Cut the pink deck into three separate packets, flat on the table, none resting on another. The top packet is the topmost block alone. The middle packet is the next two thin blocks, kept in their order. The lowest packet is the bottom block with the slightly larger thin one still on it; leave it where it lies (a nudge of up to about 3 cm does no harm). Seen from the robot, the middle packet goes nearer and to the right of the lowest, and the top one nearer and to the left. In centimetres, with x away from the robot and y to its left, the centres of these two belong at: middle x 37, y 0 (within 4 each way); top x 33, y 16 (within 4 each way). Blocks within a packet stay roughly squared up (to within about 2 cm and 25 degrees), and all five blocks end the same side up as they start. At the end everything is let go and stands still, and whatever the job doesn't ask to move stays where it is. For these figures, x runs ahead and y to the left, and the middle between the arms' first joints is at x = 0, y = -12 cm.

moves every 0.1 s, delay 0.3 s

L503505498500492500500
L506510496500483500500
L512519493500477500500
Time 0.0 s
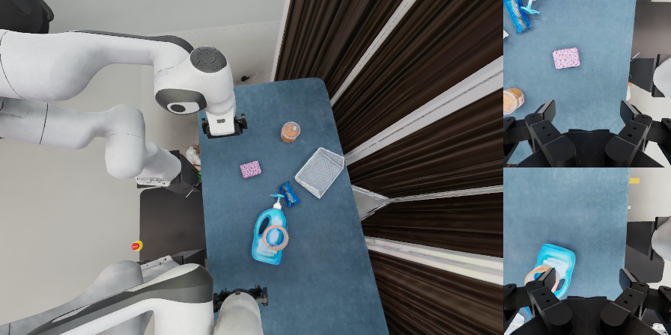C575 R492670203497600501400497491085e377582190 L479667328500600497401500487085e362582314

L516529490500474501500
L519539488499472502500
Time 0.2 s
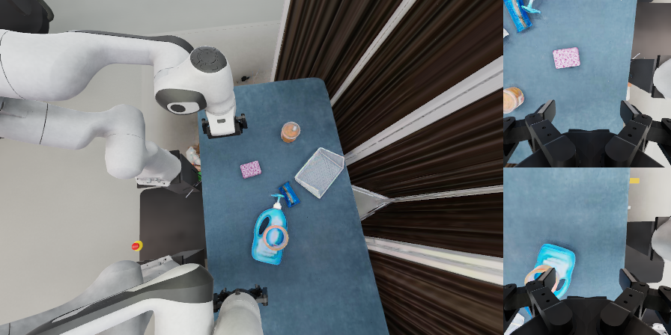C575 R492670203497600501400497491085e377582190 L479667328500600497401500484085e362582314

L521545488499471502500
L522548488498471502500
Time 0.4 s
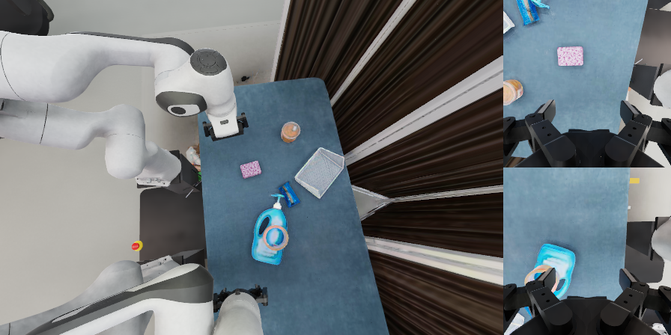C575 R492670203497600501400497491085e377582190 L481669327502600499405502469085e363581313

L522549488498471502500
L521548489498471502500
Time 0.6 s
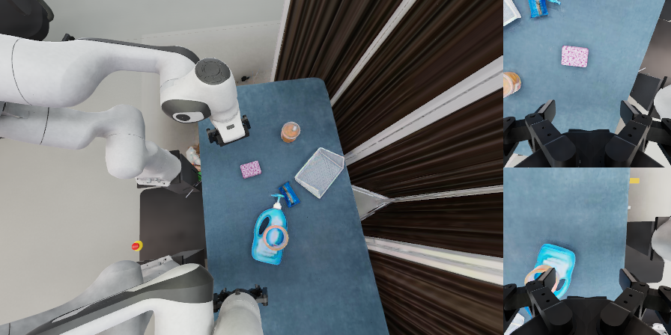C575 R492670203497600501400497491085e377582190 L484674325502600499410502456085e367580312

L520548489498471502500
L518548490498471502500
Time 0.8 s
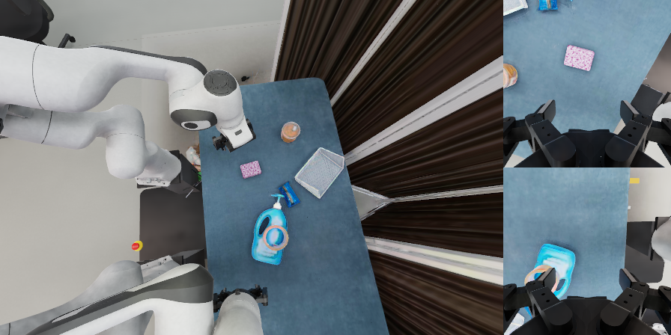C575 R492670203497600501400497491085e377582190 L487680323502600500417502444085e373578311

L517548490498471502500
L516549490498471502500
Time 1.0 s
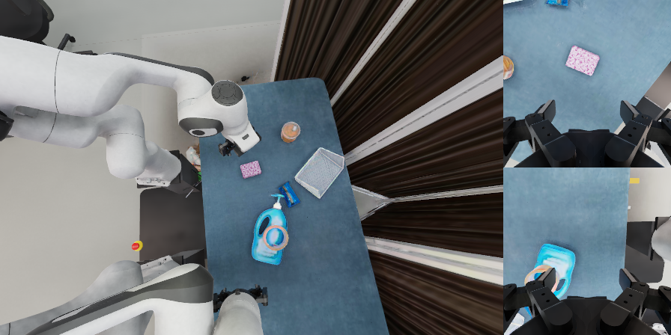C575 R492670203497600501400497491085e377582190 L490686321502600500426502432085e379576311

L515550491498471501500
L514550491498471501500
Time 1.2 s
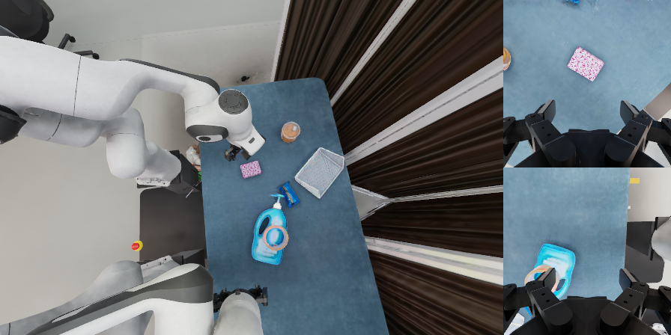C575 R492670203497600501400497491085e377582190 L492691320502600500434502425085e384575311

L513551492498471501500
L511551493498472502500
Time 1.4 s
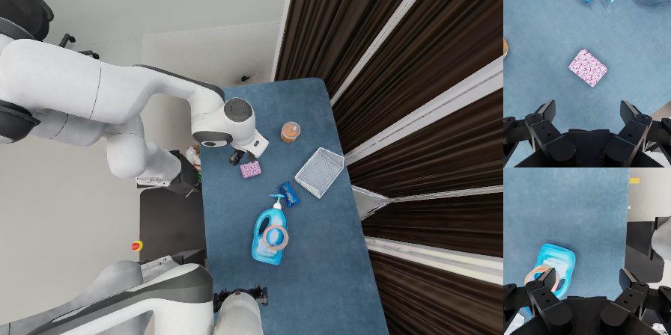C575 R492670203497600501400497491085e377582190 L495698319502600501449502414085e393575311

L510551495499472502500
L509551497499473502500
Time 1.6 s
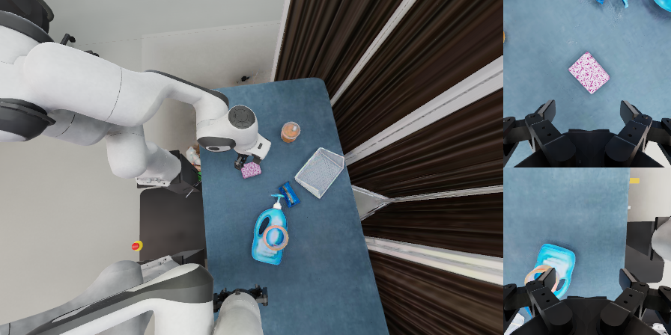C575 R492670203497600501400497491085e377582190 L496703318502600501459501409085e398574312

L510548498500475501500
L509539498499481501500
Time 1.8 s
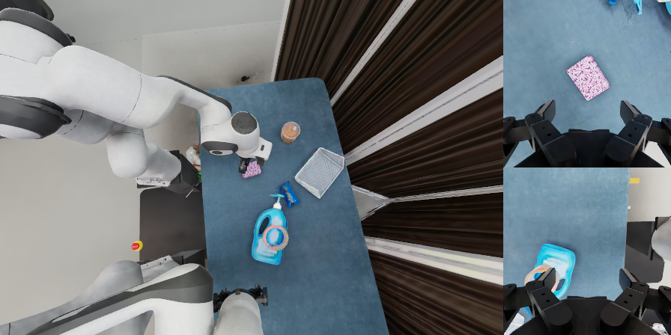C575 R492670203497600501400497491085e377582190 L497711316502600500476500403085e406575314

L508534498499483501500
L507528499499485501500
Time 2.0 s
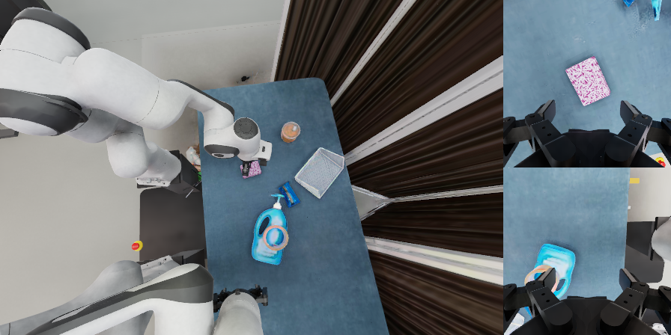C575 R492670203497600501400497491085e377582190 L498716316501600500487500401085e411576315

L506525501500486501500
L505522502500488501500
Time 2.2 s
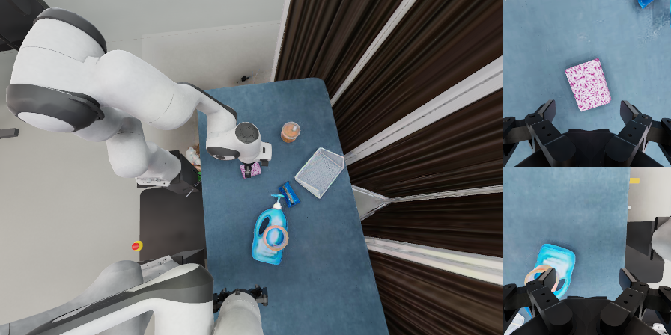C575 R492670203497600501400497491085e377582190 L499723315501600500499500400085e418577318

L505519503500491501500
L505517502500491500500
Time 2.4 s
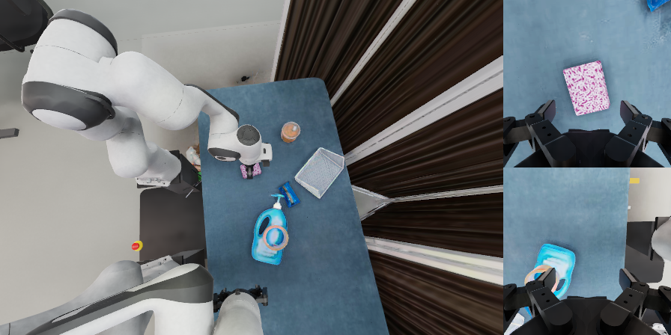C575 R492670203497600501400497491085e377582190 L499726315501600500506500400085e422578319

L504517501500490500500
L503517500500489500500
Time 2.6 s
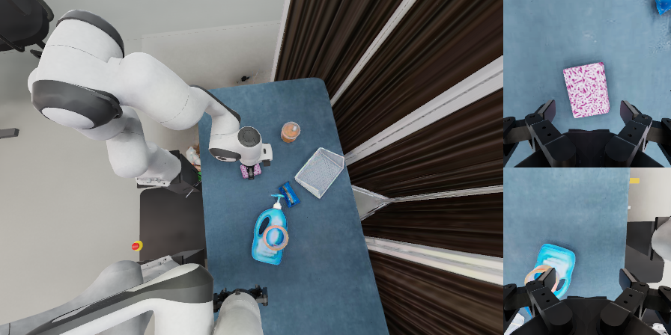C575 R492670203497600501400497491085e377582190 L499728315500600500512500401085e424579320

L503517499500488501500
L503516499500490501500
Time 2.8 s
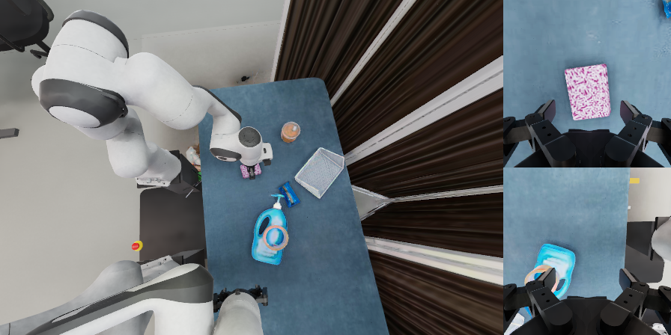C575 R492670203497600501400497491085e377582190 L500729315501600500517500401085e425580321

L503513499500493501500
L504511499500497500500
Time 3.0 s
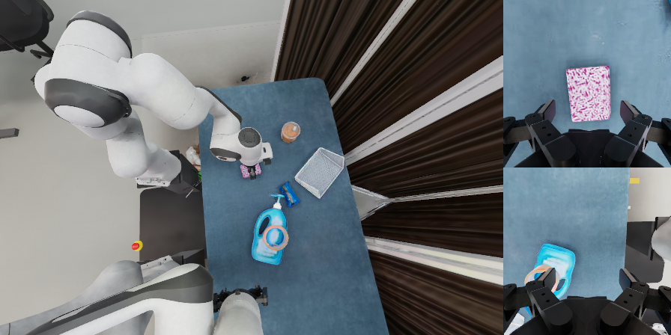C575 R492670203497600501400497491085e377582190 L499731315501600500523500403085e427580321

L503509500
L503508500
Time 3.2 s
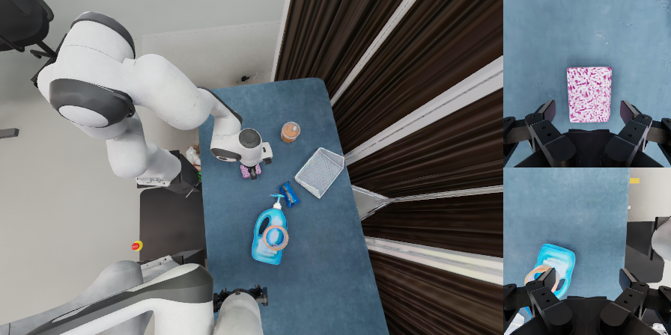C575 R492670203497600501400497491085e377582190 L499732315500600500527500404085e428581321

L502507500
L502507500
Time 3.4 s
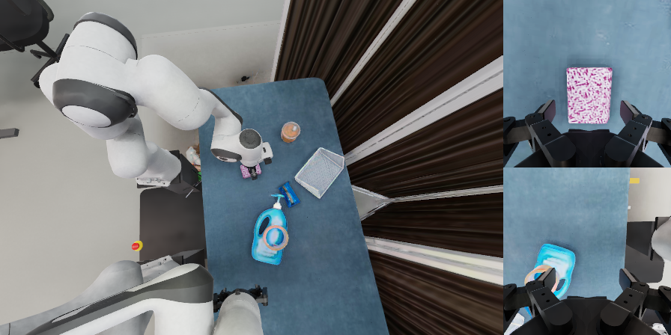C575 R492670203497600501400497491085e377582190 L500732315500600500528500404085e428581321

L502507500
L502507500
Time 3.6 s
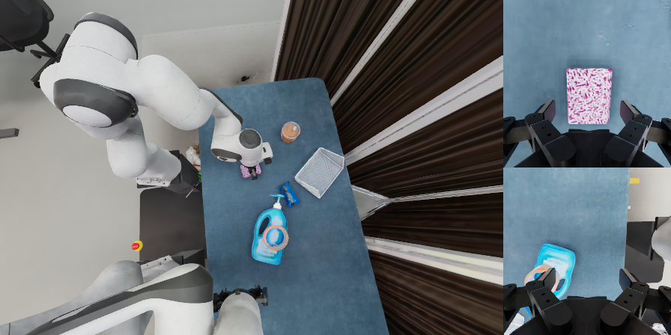C575 R492670203497600501400497491085e377582190 L500732315500600500528500404085e429581321

L502507500
L502507500
L502505499
L502503499
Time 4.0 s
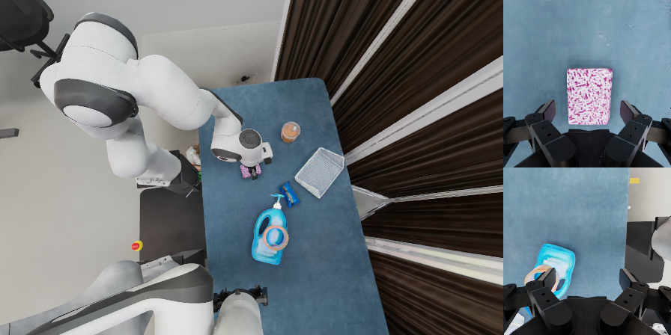C575 R492670203497600501400497491085e377582190 L500732315501600500528500404085e429581322

hold
hold
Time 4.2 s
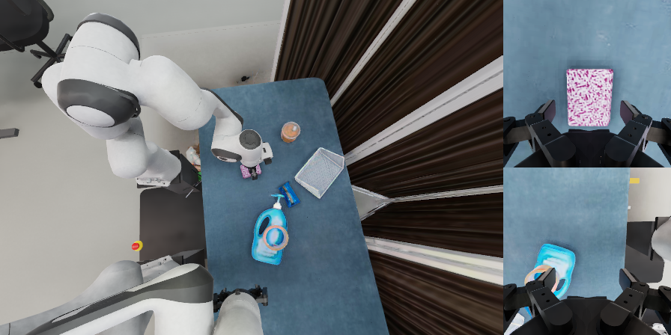C575 R492670203497600501400497491085e377582190 L500734315500600500528500404085e430582322

hold
hold
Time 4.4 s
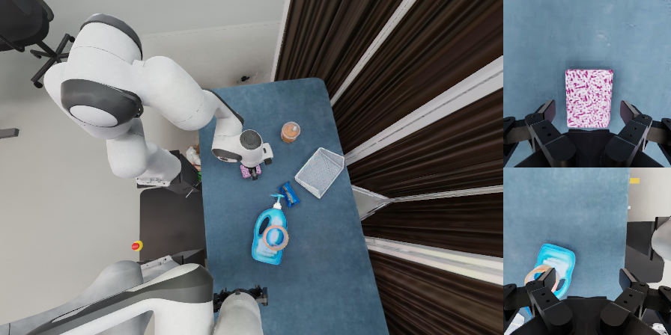C575 R492670203497600501400497491085e377582190 L500734315500600500528500404085e431582322

hold
hold
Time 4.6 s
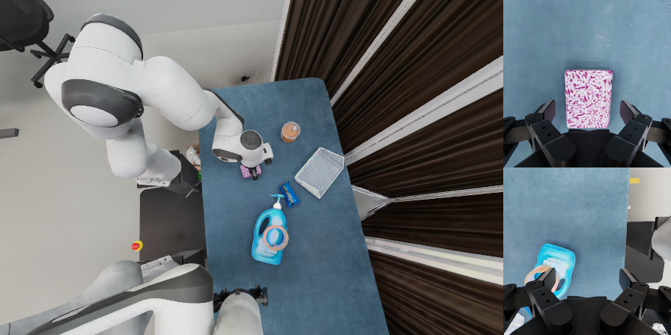C575 R492670203497600501400497491085e377582190 L500734315500600500528500404085e431582322

L499503500
L499506500
L499506499
L499508499
L499508499
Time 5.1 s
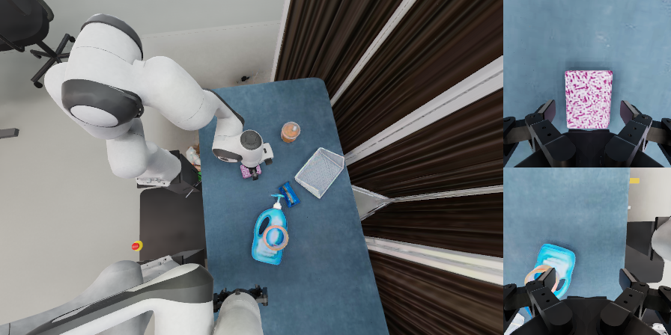C575 R492670203497600501400497491085e377582190 L500734315500600500528500404085e431582322

L499507499
L500506500
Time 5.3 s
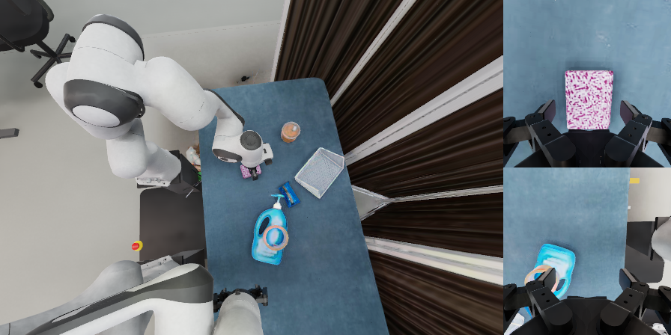C575 R492670203497600501400497491085e377582190 L500735315500600500528500404085e432582322

L500504500
L501503500
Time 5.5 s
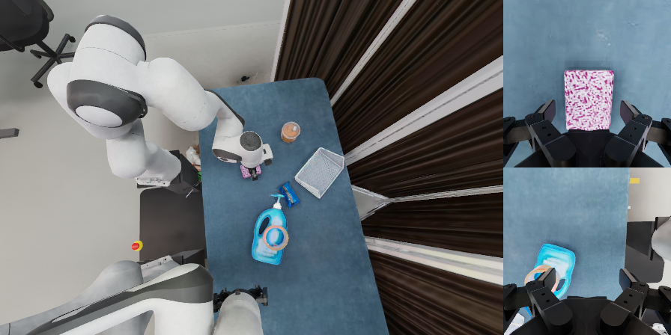C575 R492670203497600501400497491085e377582190 L500736315500600500528500404085e432583322

L501502499
hold
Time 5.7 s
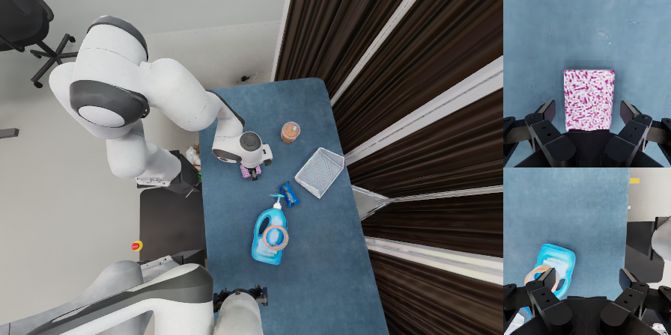C575 R492670203497600501400497491085e377582190 L500737315500600500528500404085e433583322

hold
hold
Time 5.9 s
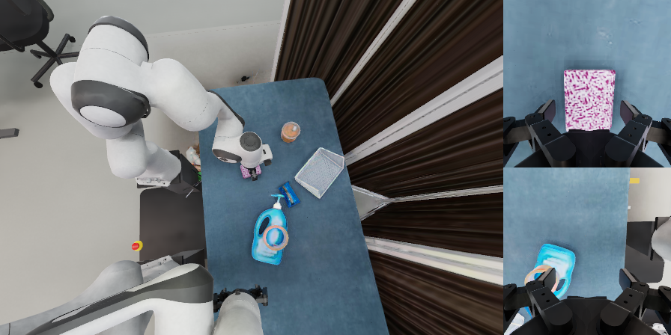C575 R492670203497600501400497491085e377582190 L500737315500600500528500404085e433583322

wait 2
L500501500500500500462
L500500500500500500462
L500500500500500500465
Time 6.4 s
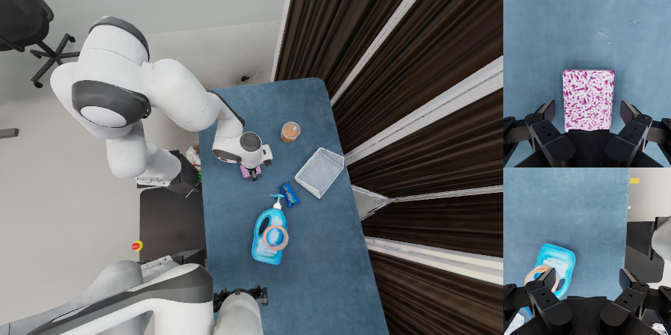C575 R492670203497600501400497491085e377582190 L500737315500600500528500404085e434583322

L500500500500500500480
L500500500500500500487
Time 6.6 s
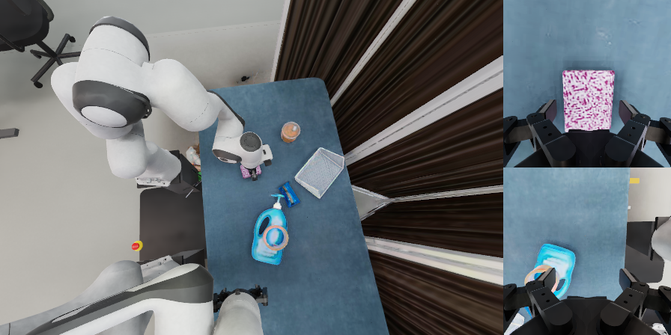C575 R492670203497600501400497491085e377582190 L500737315500600500528500404066e434583322

L500500500500500500487
L500500500500500500487
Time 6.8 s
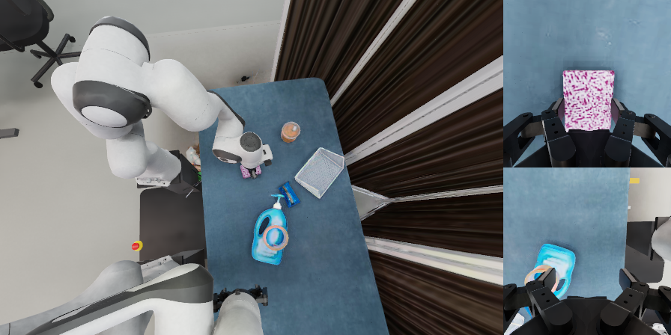C575 R492670203497600501400497491085e377582190 L500737315500600500528500404060e434583322

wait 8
L500487500
L500475500
L492470507
L481467513
L468471523
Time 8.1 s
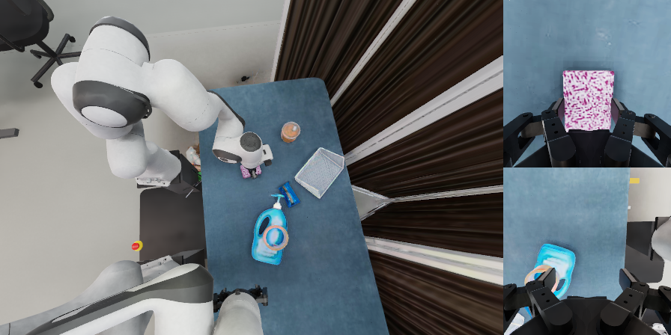C575 R492670203497600501400497491085e377582190 L501737315501600500528500404060e433583322

L456477530
L449483533
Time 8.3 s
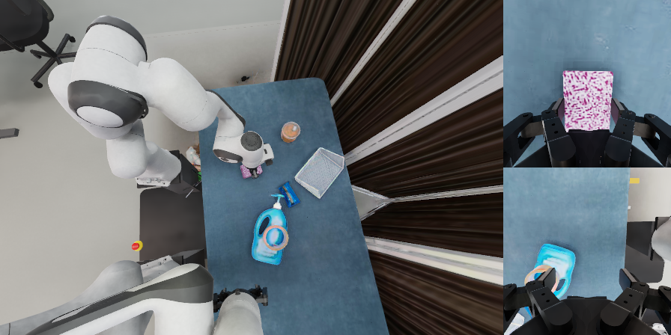C575 R492670203497600501400497491085e377582190 L501733315501600500528500404060e430582322

L446491533
L448497532
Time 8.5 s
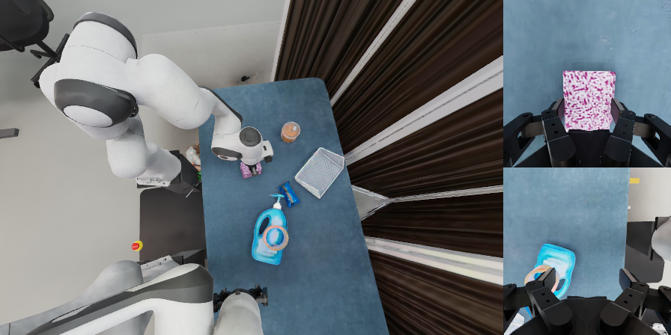C575 R492670203497600501400497491085e377582190 L498731319501600500528500404060e426580321

L452501530
L462502524
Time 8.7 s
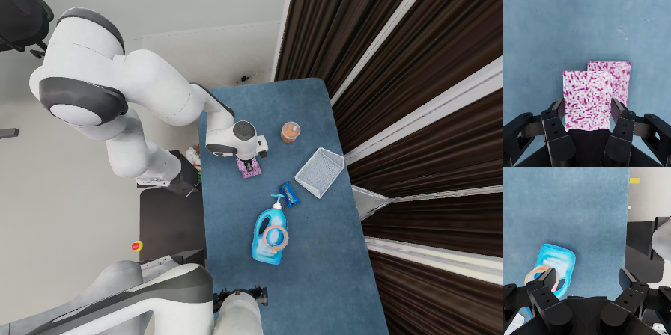C575 R492670203497600501400497491085e377582190 L492730324500600500528500404060e422578321

L470506518
L477509513
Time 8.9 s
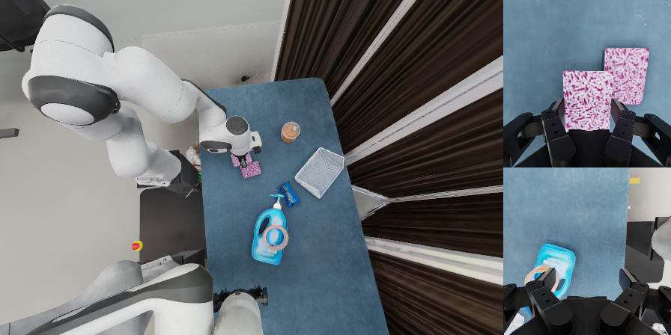C575 R492670203497600501400497491085e377582190 L487730328500600500528500404060e419578321

L482511510
L484512508
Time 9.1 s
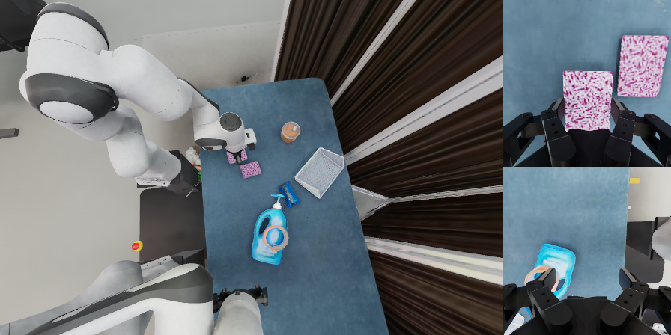C575 R492670203497600501400497491085e377582190 L482732332500600500528500404060e418577322

L487514507
L490514505
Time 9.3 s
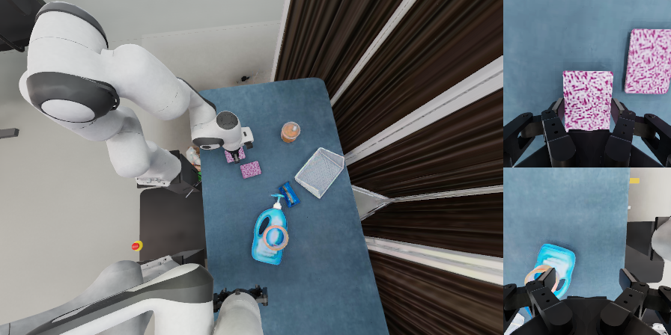C575 R492670203497600501400497491085e377582190 L480733333501600500529500404060e418577322

L492513504
L493512503
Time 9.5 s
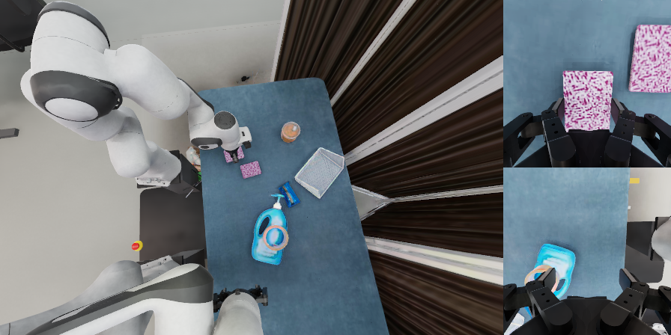C575 R492670203497600501400497491085e377582190 L479735334501600500529500404060e420578323

L495509502
L496508502
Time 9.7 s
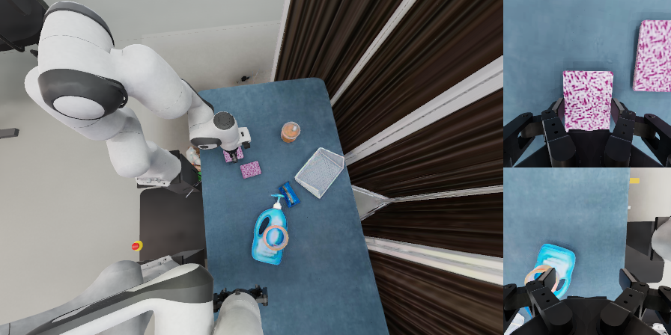C575 R492670203497600501400497491085e377582190 L478737334501600500528500404060e422579325

L497508501
L498506501
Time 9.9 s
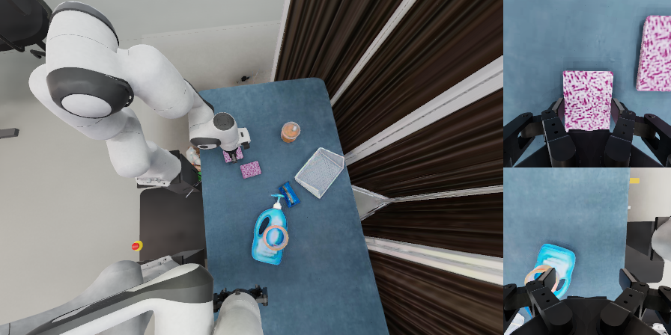C575 R492670203497600501400497491085e377582190 L477738334501600500528500404060e423579326

L499504500
L499502499
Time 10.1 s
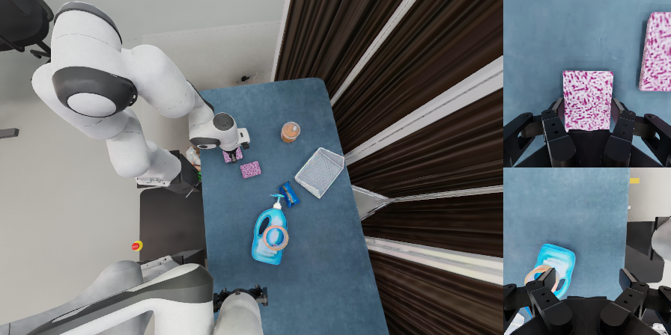C575 R492670203497600501400497491085e377582190 L477739335501600500528500404060e424580326

hold
hold
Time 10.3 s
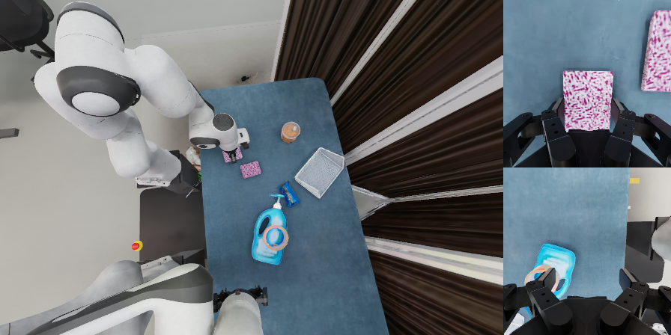C575 R492670203497600501400497491085e377582190 L477740335501600500528500404060e425580327

hold
hold
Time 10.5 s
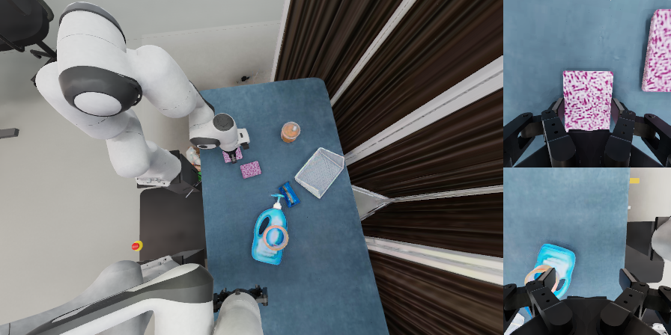C575 R492670203497600501400497491085e377582190 L477740335500600500528500404060e426580327

L499499500500500500525
L499499500500500500525
L499497500500500500525
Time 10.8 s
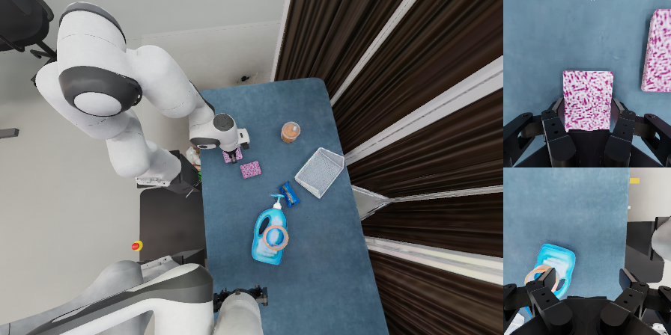C575 R492670203497600501400497491085e377582190 L477740335500600500528500404060e426580327

L499496500500500500514
L499486500
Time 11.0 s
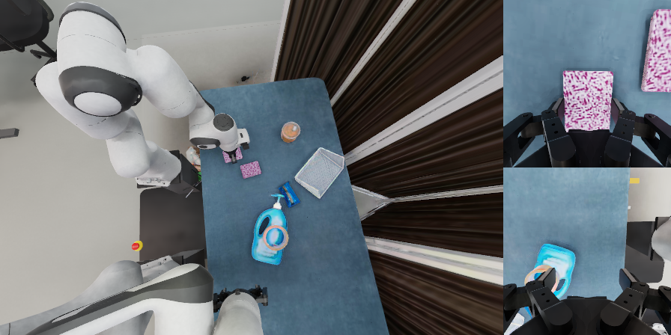C575 R492670203497600501400497491085e377582190 L477740335500600500528500404071e426580327

L499475500
L506470495
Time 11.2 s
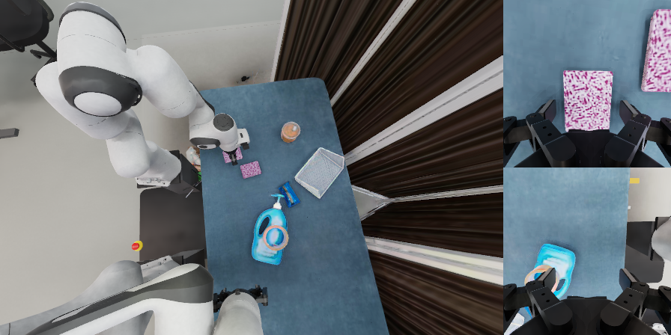C575 R492670203497600501400497491085e377582190 L477740335500600500528500404084e426580327

L511467491
L520471483
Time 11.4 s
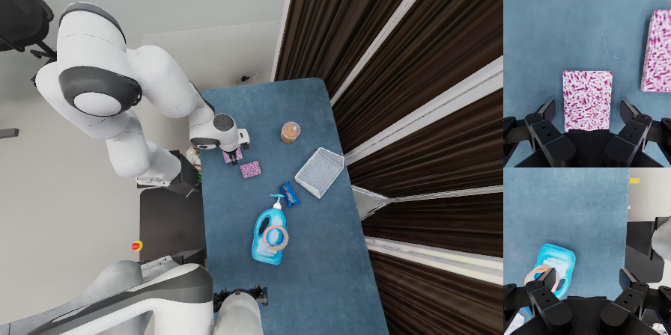C575 R492670203497600501400497491085e377582190 L477740334501600500528500404085e425580326

L526477477
L528484473
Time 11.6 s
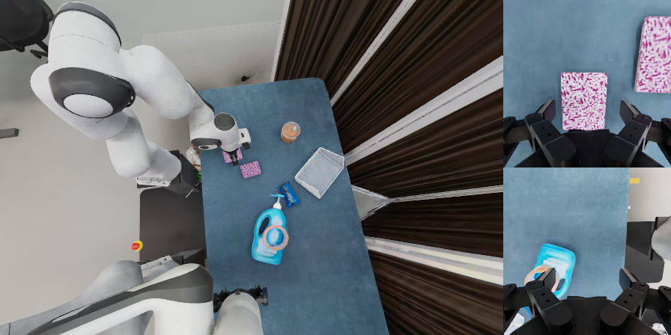C575 R492670203497600501400497491085e377582190 L479736333501600500528500404084e422579324

L530491469
L531497468
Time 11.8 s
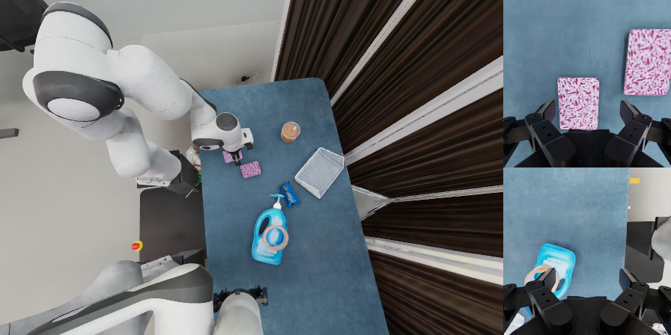C575 R492670203497600501400497491085e377582190 L483732331502600501527500404084e419578322

L530502469499499503500
L523505476499500503500
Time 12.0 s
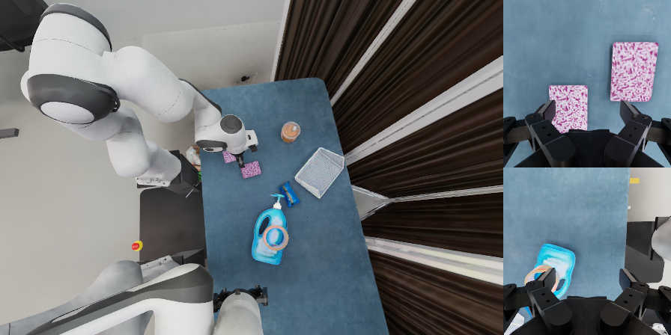C575 R492670203497600501400497491085e377582190 L488730327503600501528500404084e419578321

L519510481499500503500
L514513486499500503500
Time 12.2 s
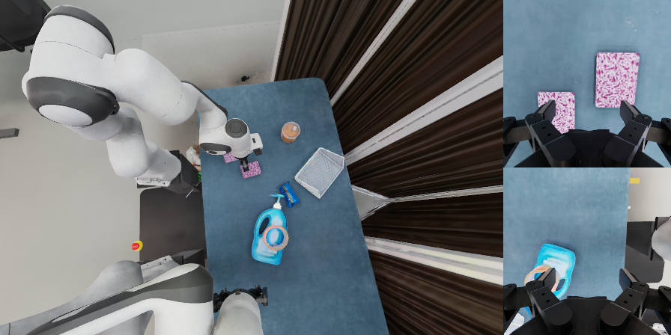C575 R492670203497600501400497491085e377582190 L493729322503600501528500404084e421578320

L512513488499500503500
L510511490
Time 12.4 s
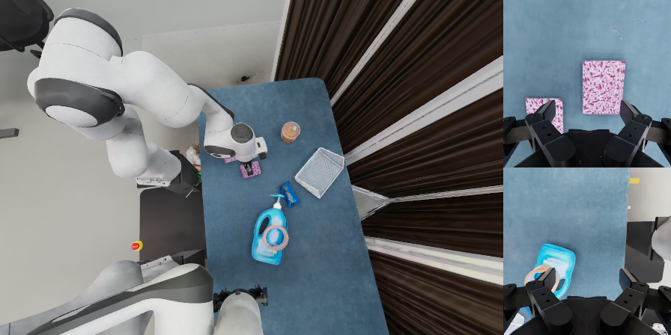C575 R492670203497600501400497491085e377582190 L497730319503600501528500404084e424579321

L506511494
L503510497
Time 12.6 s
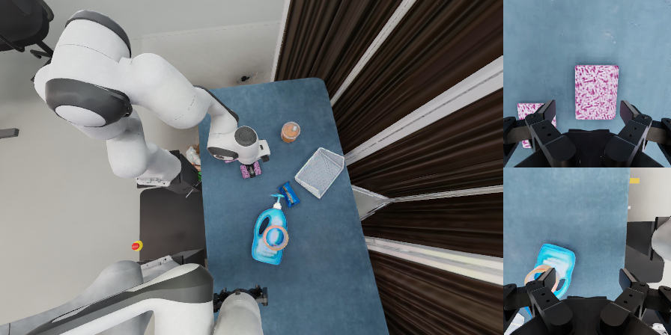C575 R492670203497600501400497491085e377582190 L499732317502600500528500404084e428580321

L501510500
L501509500
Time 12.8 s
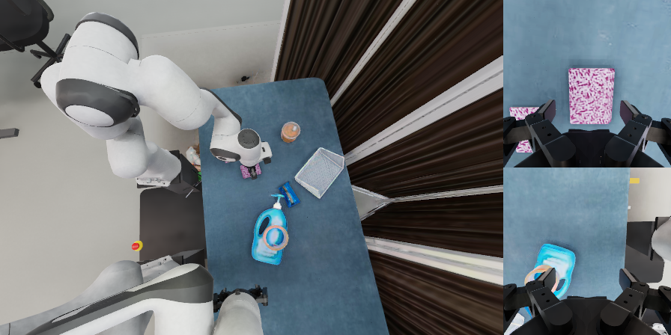C575 R492670203497600501400497491085e377582190 L500734315501600500528499404084e430582322

L501507500
L501506500
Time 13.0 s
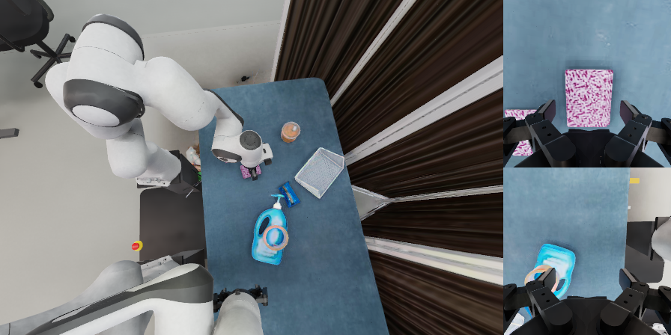C575 R492670203497600501400497491085e377582190 L500735315500600500528500404084e432582322

L501506499
L502504499
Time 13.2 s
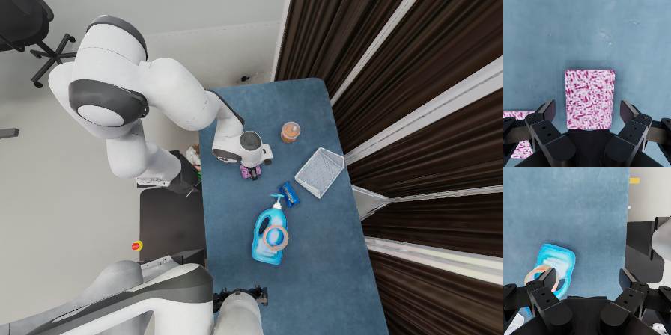C575 R492670203497600501400497491085e377582190 L500736315500600500528500404084e433583323

L502503499
L502501499
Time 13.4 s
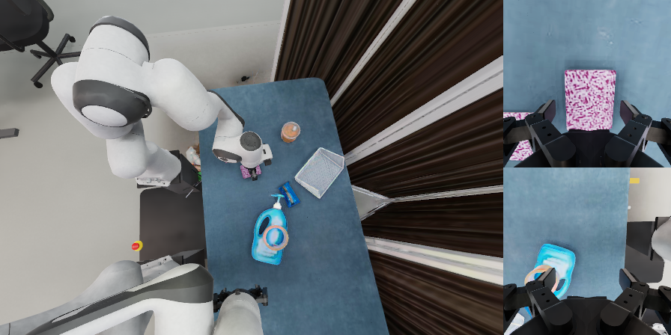C575 R492670203497600501400497491085e377582190 L500738315500600500528500404084e434584323

hold
hold
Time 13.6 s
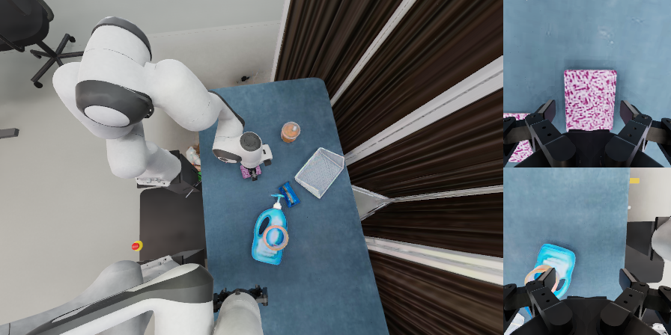C575 R492670203497600501400497491085e377582190 L500738315500600500528500404084e435584323

hold
L501499500500500500462
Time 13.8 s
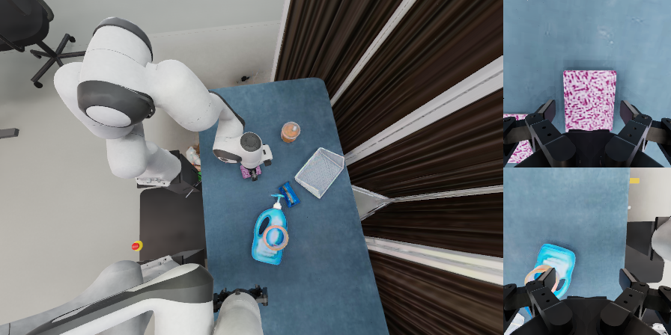C575 R492670203497600501400497491085e377582190 L500739315500600500528500404084e435584323

L501499500500500500462
L500499500500500500465
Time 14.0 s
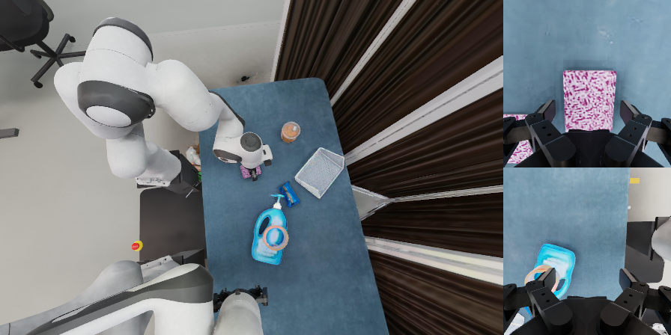C575 R492670203497600501400497491085e377582190 L500738315500600500528500404084e435584323

L500500500500500500481
L500500500500500500488
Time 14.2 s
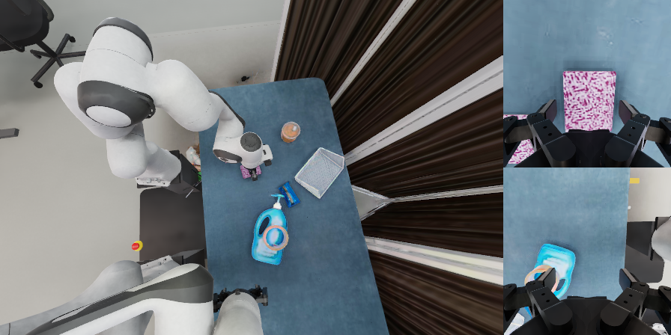C575 R492670203497600501400497491085e377582190 L500738315500600500528500404066e435584323

L500500500500500500488
L500500500500500500488
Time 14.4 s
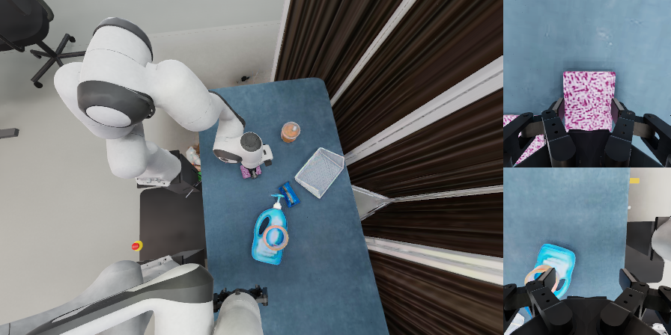C575 R492670203497600501400497491085e377582190 L500738315500600500528500404059e435584323

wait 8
L500487500
L500475500
L496470492
L490467484
L482472472
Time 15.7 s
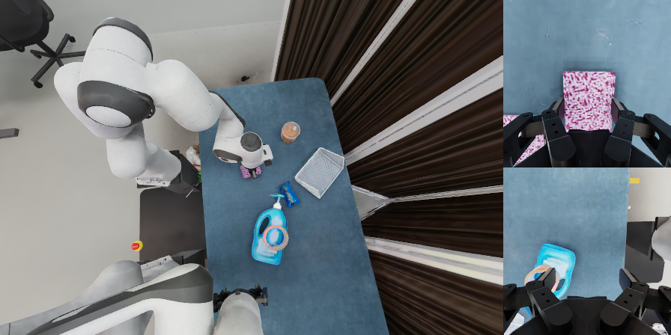C575 R492670203497600501400497491085e377582190 L501738315501600500528500404059e434584323

L475478464
L471484463
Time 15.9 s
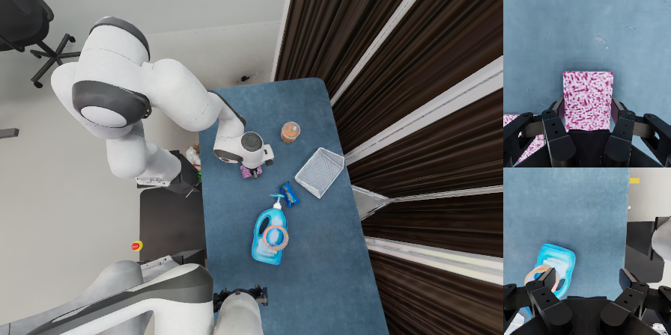C575 R492670203497600501400497491085e377582190 L502734313501600500529500404059e432583322

L469493461
L470498462
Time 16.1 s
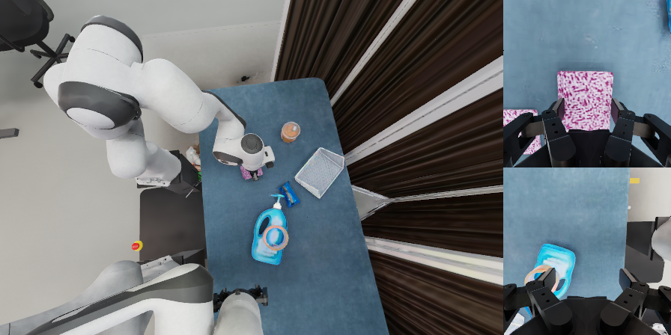C575 R492670203497600501400497491085e377582190 L501732309502600500527499404059e429581320

L472501465
L478500475
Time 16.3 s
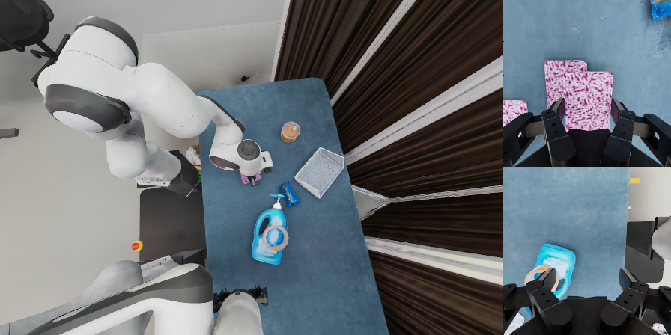C575 R492670203497600501400497491085e377582190 L498731302501600500527499404059e427580318

L483505483
L487508490
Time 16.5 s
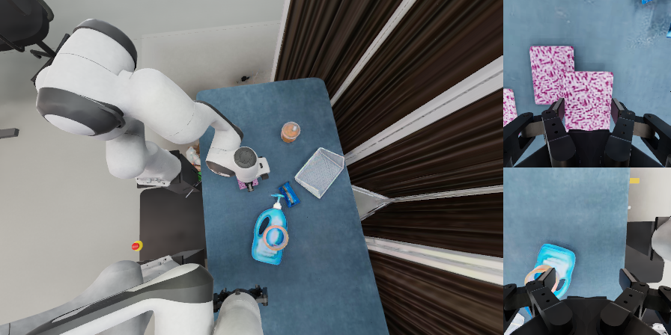C575 R492670203497600501400497491085e377582190 L494732296500600500527500404059e427580316

L489512493
L491513495
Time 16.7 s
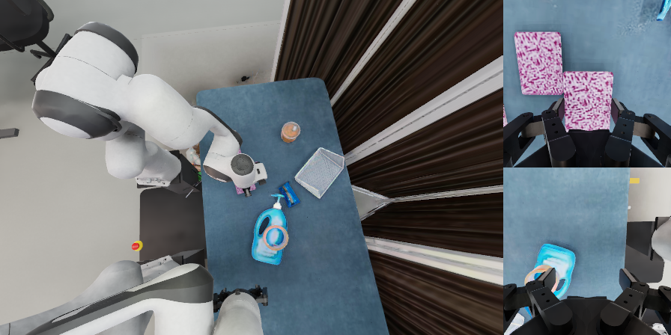C575 R492670203497600501400497491085e377582190 L492732292500600500528500404059e427580315

L492514497
L494513499
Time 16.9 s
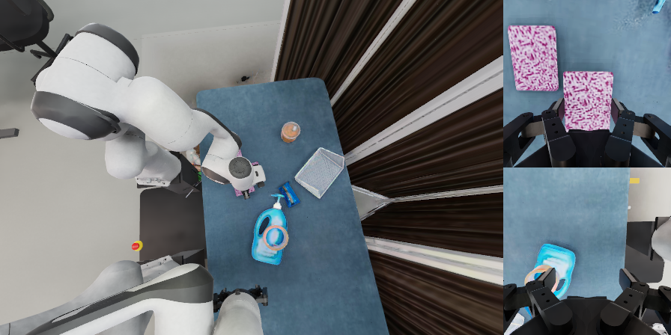C575 R492670203497600501400497491085e377582190 L491733291501600500528500404059e427580314

L496512501
L497511501
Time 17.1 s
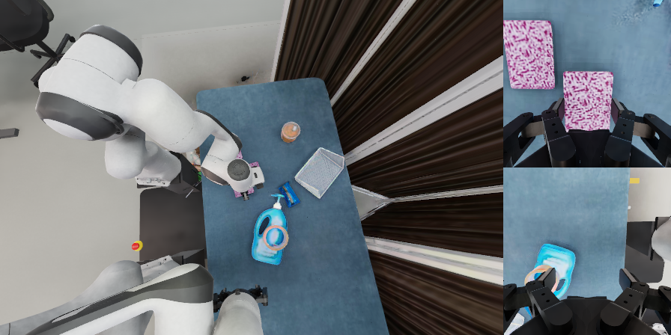C575 R492670203497600501400497491085e377582190 L491735290501600500528500404059e429581314

L498508501
L499507501
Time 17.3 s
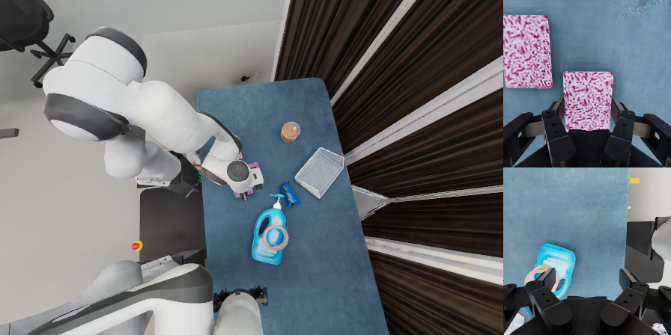C575 R492670203497600501400497491085e377582190 L490737290500600500528500404059e430582314

L499507500
L500505500
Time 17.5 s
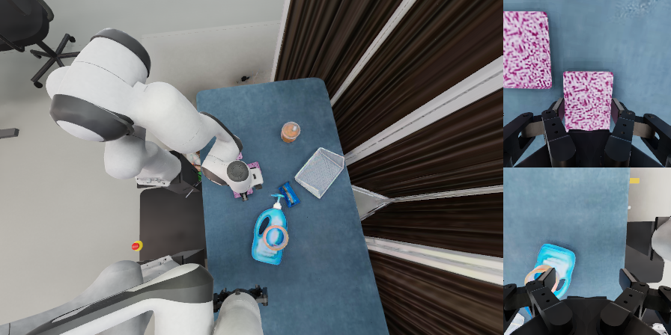C575 R492670203497600501400497491085e377582190 L490739290500600500528500404059e432583314

L500503500
hold
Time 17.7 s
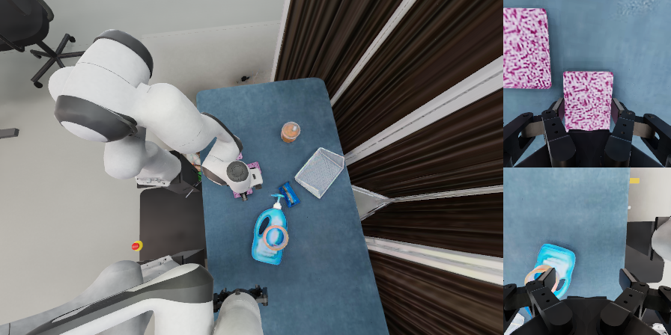C575 R492670203497600501400497491085e377582190 L489739290500600500528500404059e433583314

hold
hold
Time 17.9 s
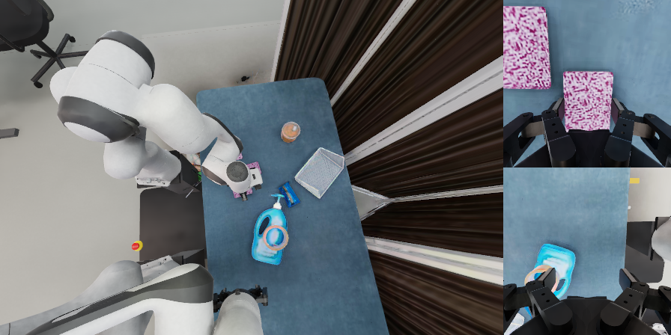C575 R492670203497600501400497491085e377582190 L489740290500600500528500404059e434583314

hold
L501499500500500500526
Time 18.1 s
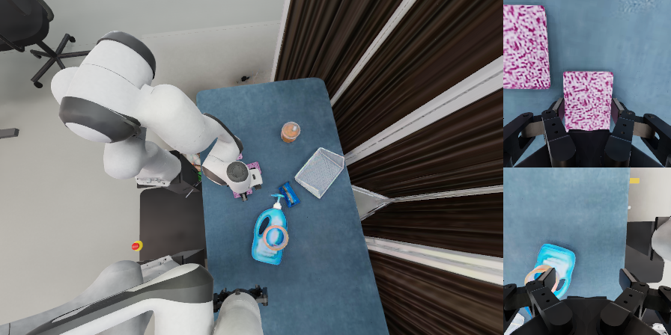C575 R492670203497600501400497491085e377582190 L489740290500600500528500404059e434584314

L501498500500500500526
L500497500500500500526
L500496500500500500515
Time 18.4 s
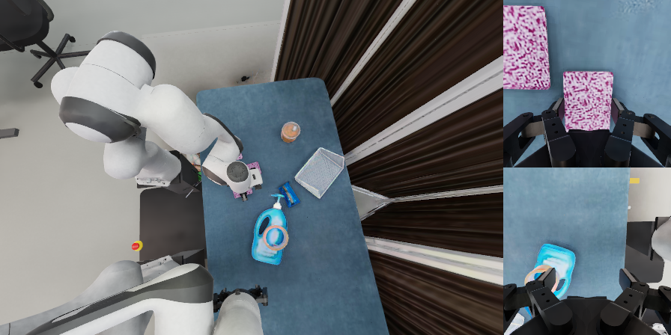C575 R492670203497600501400497491085e377582190 L489740290500600500528500404059e434584314

L499481500
L499465500
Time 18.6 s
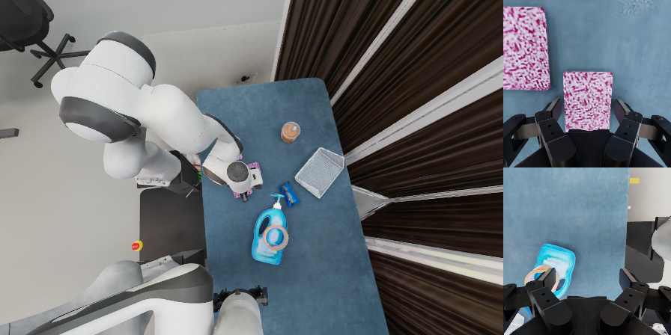C575 R492670203497600501400497491085e377582190 L490740290500600500528499404083e434584314

L498443501
L496425505
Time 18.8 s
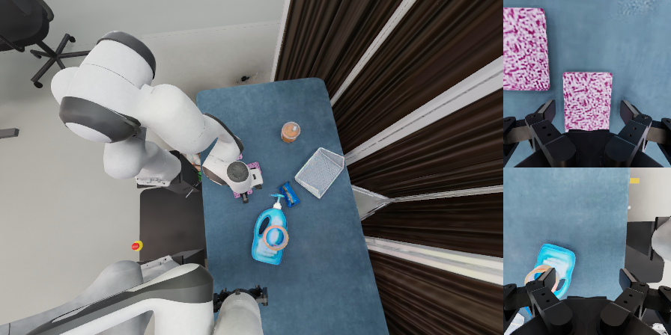C575 R492670203497600501400497491085e377582190 L490740290501600499528499404085e434583314

L494414508
L492410509
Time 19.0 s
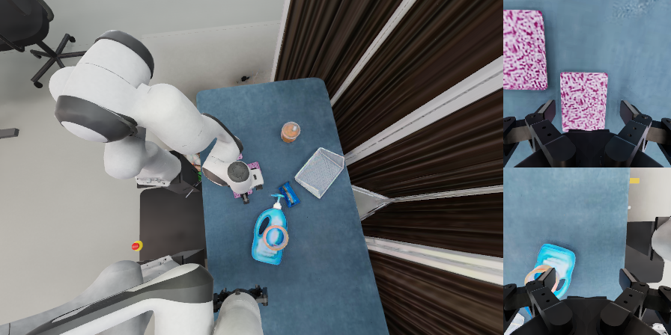C575 R492670203497600501400497491085e377582190 L491737289500600498529498404085e431582314

L489411507
L488414504
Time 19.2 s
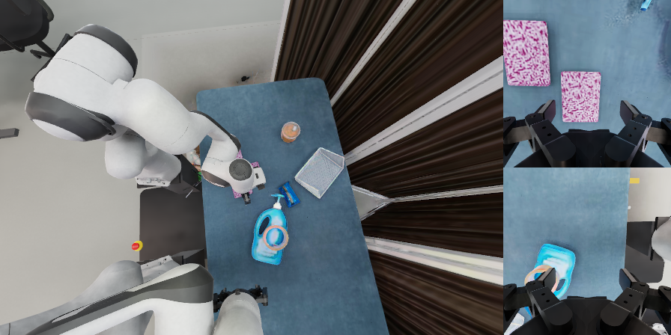C575 R492670203497600501400497491085e377582190 L492725288500600498529499404085e419578312

L487441500
L488466498
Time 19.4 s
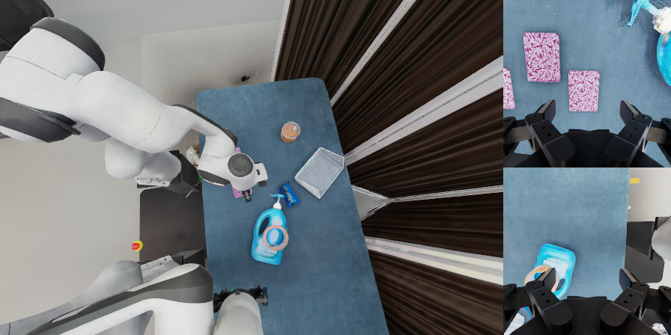C575 R492670203497600501400497491085e377582190 L493712290501600500529500404085e405575311

L488488497498501502500
L488501496497501504500
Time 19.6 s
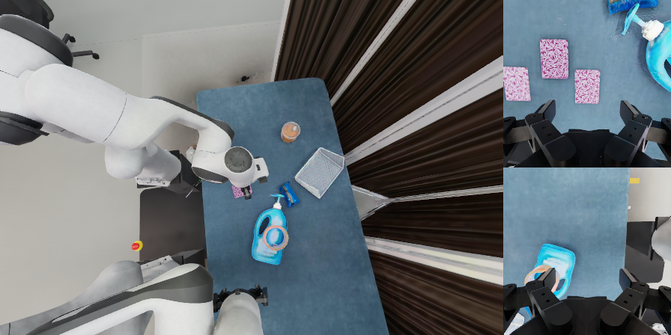C575 R492670203497600501400497491085e377582190 L493700291502600502529502404085e395575309

L488504496497501504500
L489504496497501504500
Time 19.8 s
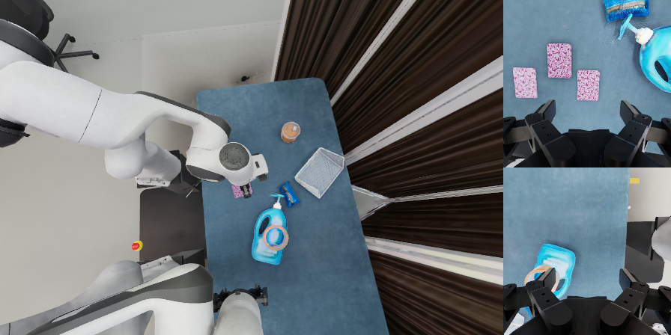C575 R492670203497600501400497491085e377582190 L493696291504600503529502404085e390575309

L490504496497501503500
L490503496497501503500
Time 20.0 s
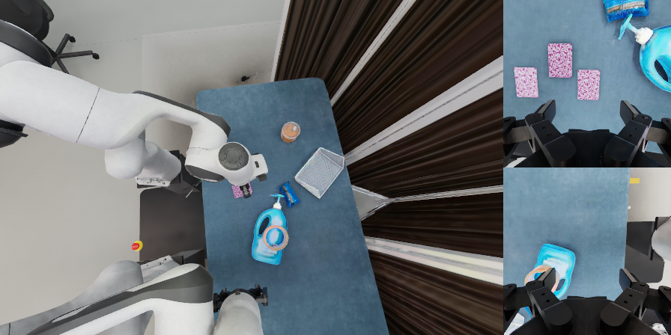C575 R492670203497600501400497491085e377582190 L492697291503600503529502404085e389575309

L490503496497501503500
L490503496497501503500
L490503496497501503500
L490503496497501503500
L491503497497501503500
L493502498
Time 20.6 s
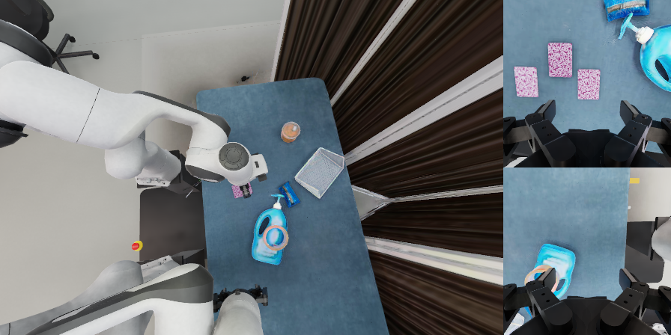C575 R492670203497600501400497491085e377582190 L492697291502600503529502404085e389575309

L496501499
L497500499
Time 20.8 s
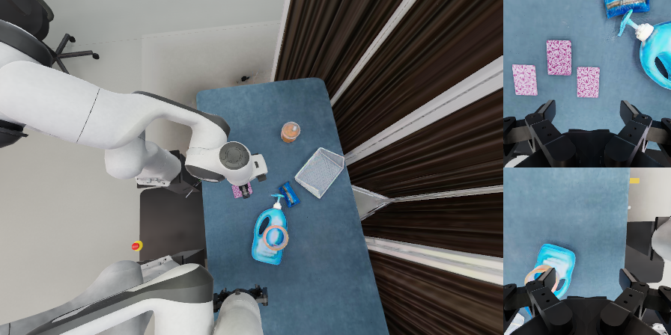C575 R492670203497600501400497491085e377582190 L491697291501600501529501404085e389575309

L498500499
L498500499
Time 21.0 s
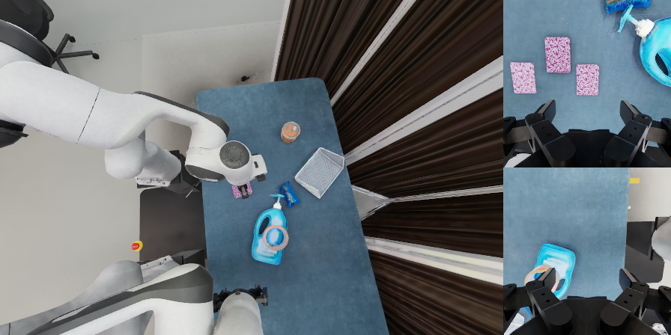C575 R492670203497600501400497491085e377582190 L490698290500600501528501404085e389575309

L498500500
L498500500
L498500500
L498500500
L498500500
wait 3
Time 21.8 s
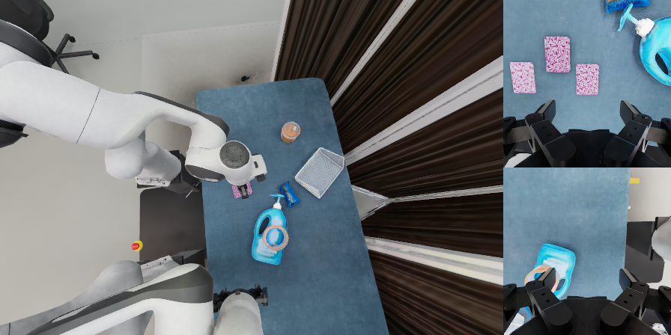C575 R492670203497600501400497491085e377582190 L490698290500600500528500404085e389575309

hold
hold
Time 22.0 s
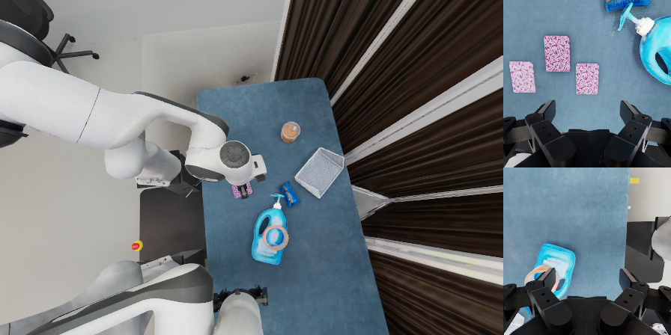C575 R492670203497600501400497491085e377582190 L490698290500600500528500404085e389575309

hold
hold
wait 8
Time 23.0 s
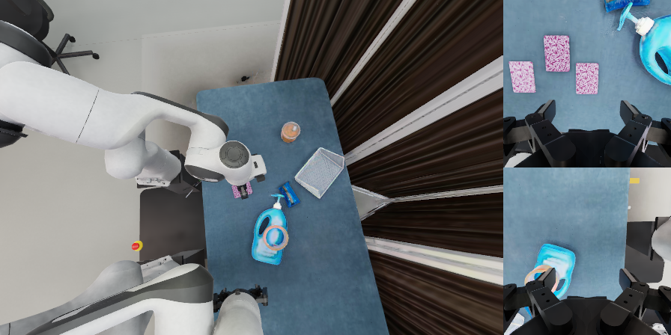C575 R492670203497600501400497491085e377582190 L490698290500600500528500404085e389575309

done
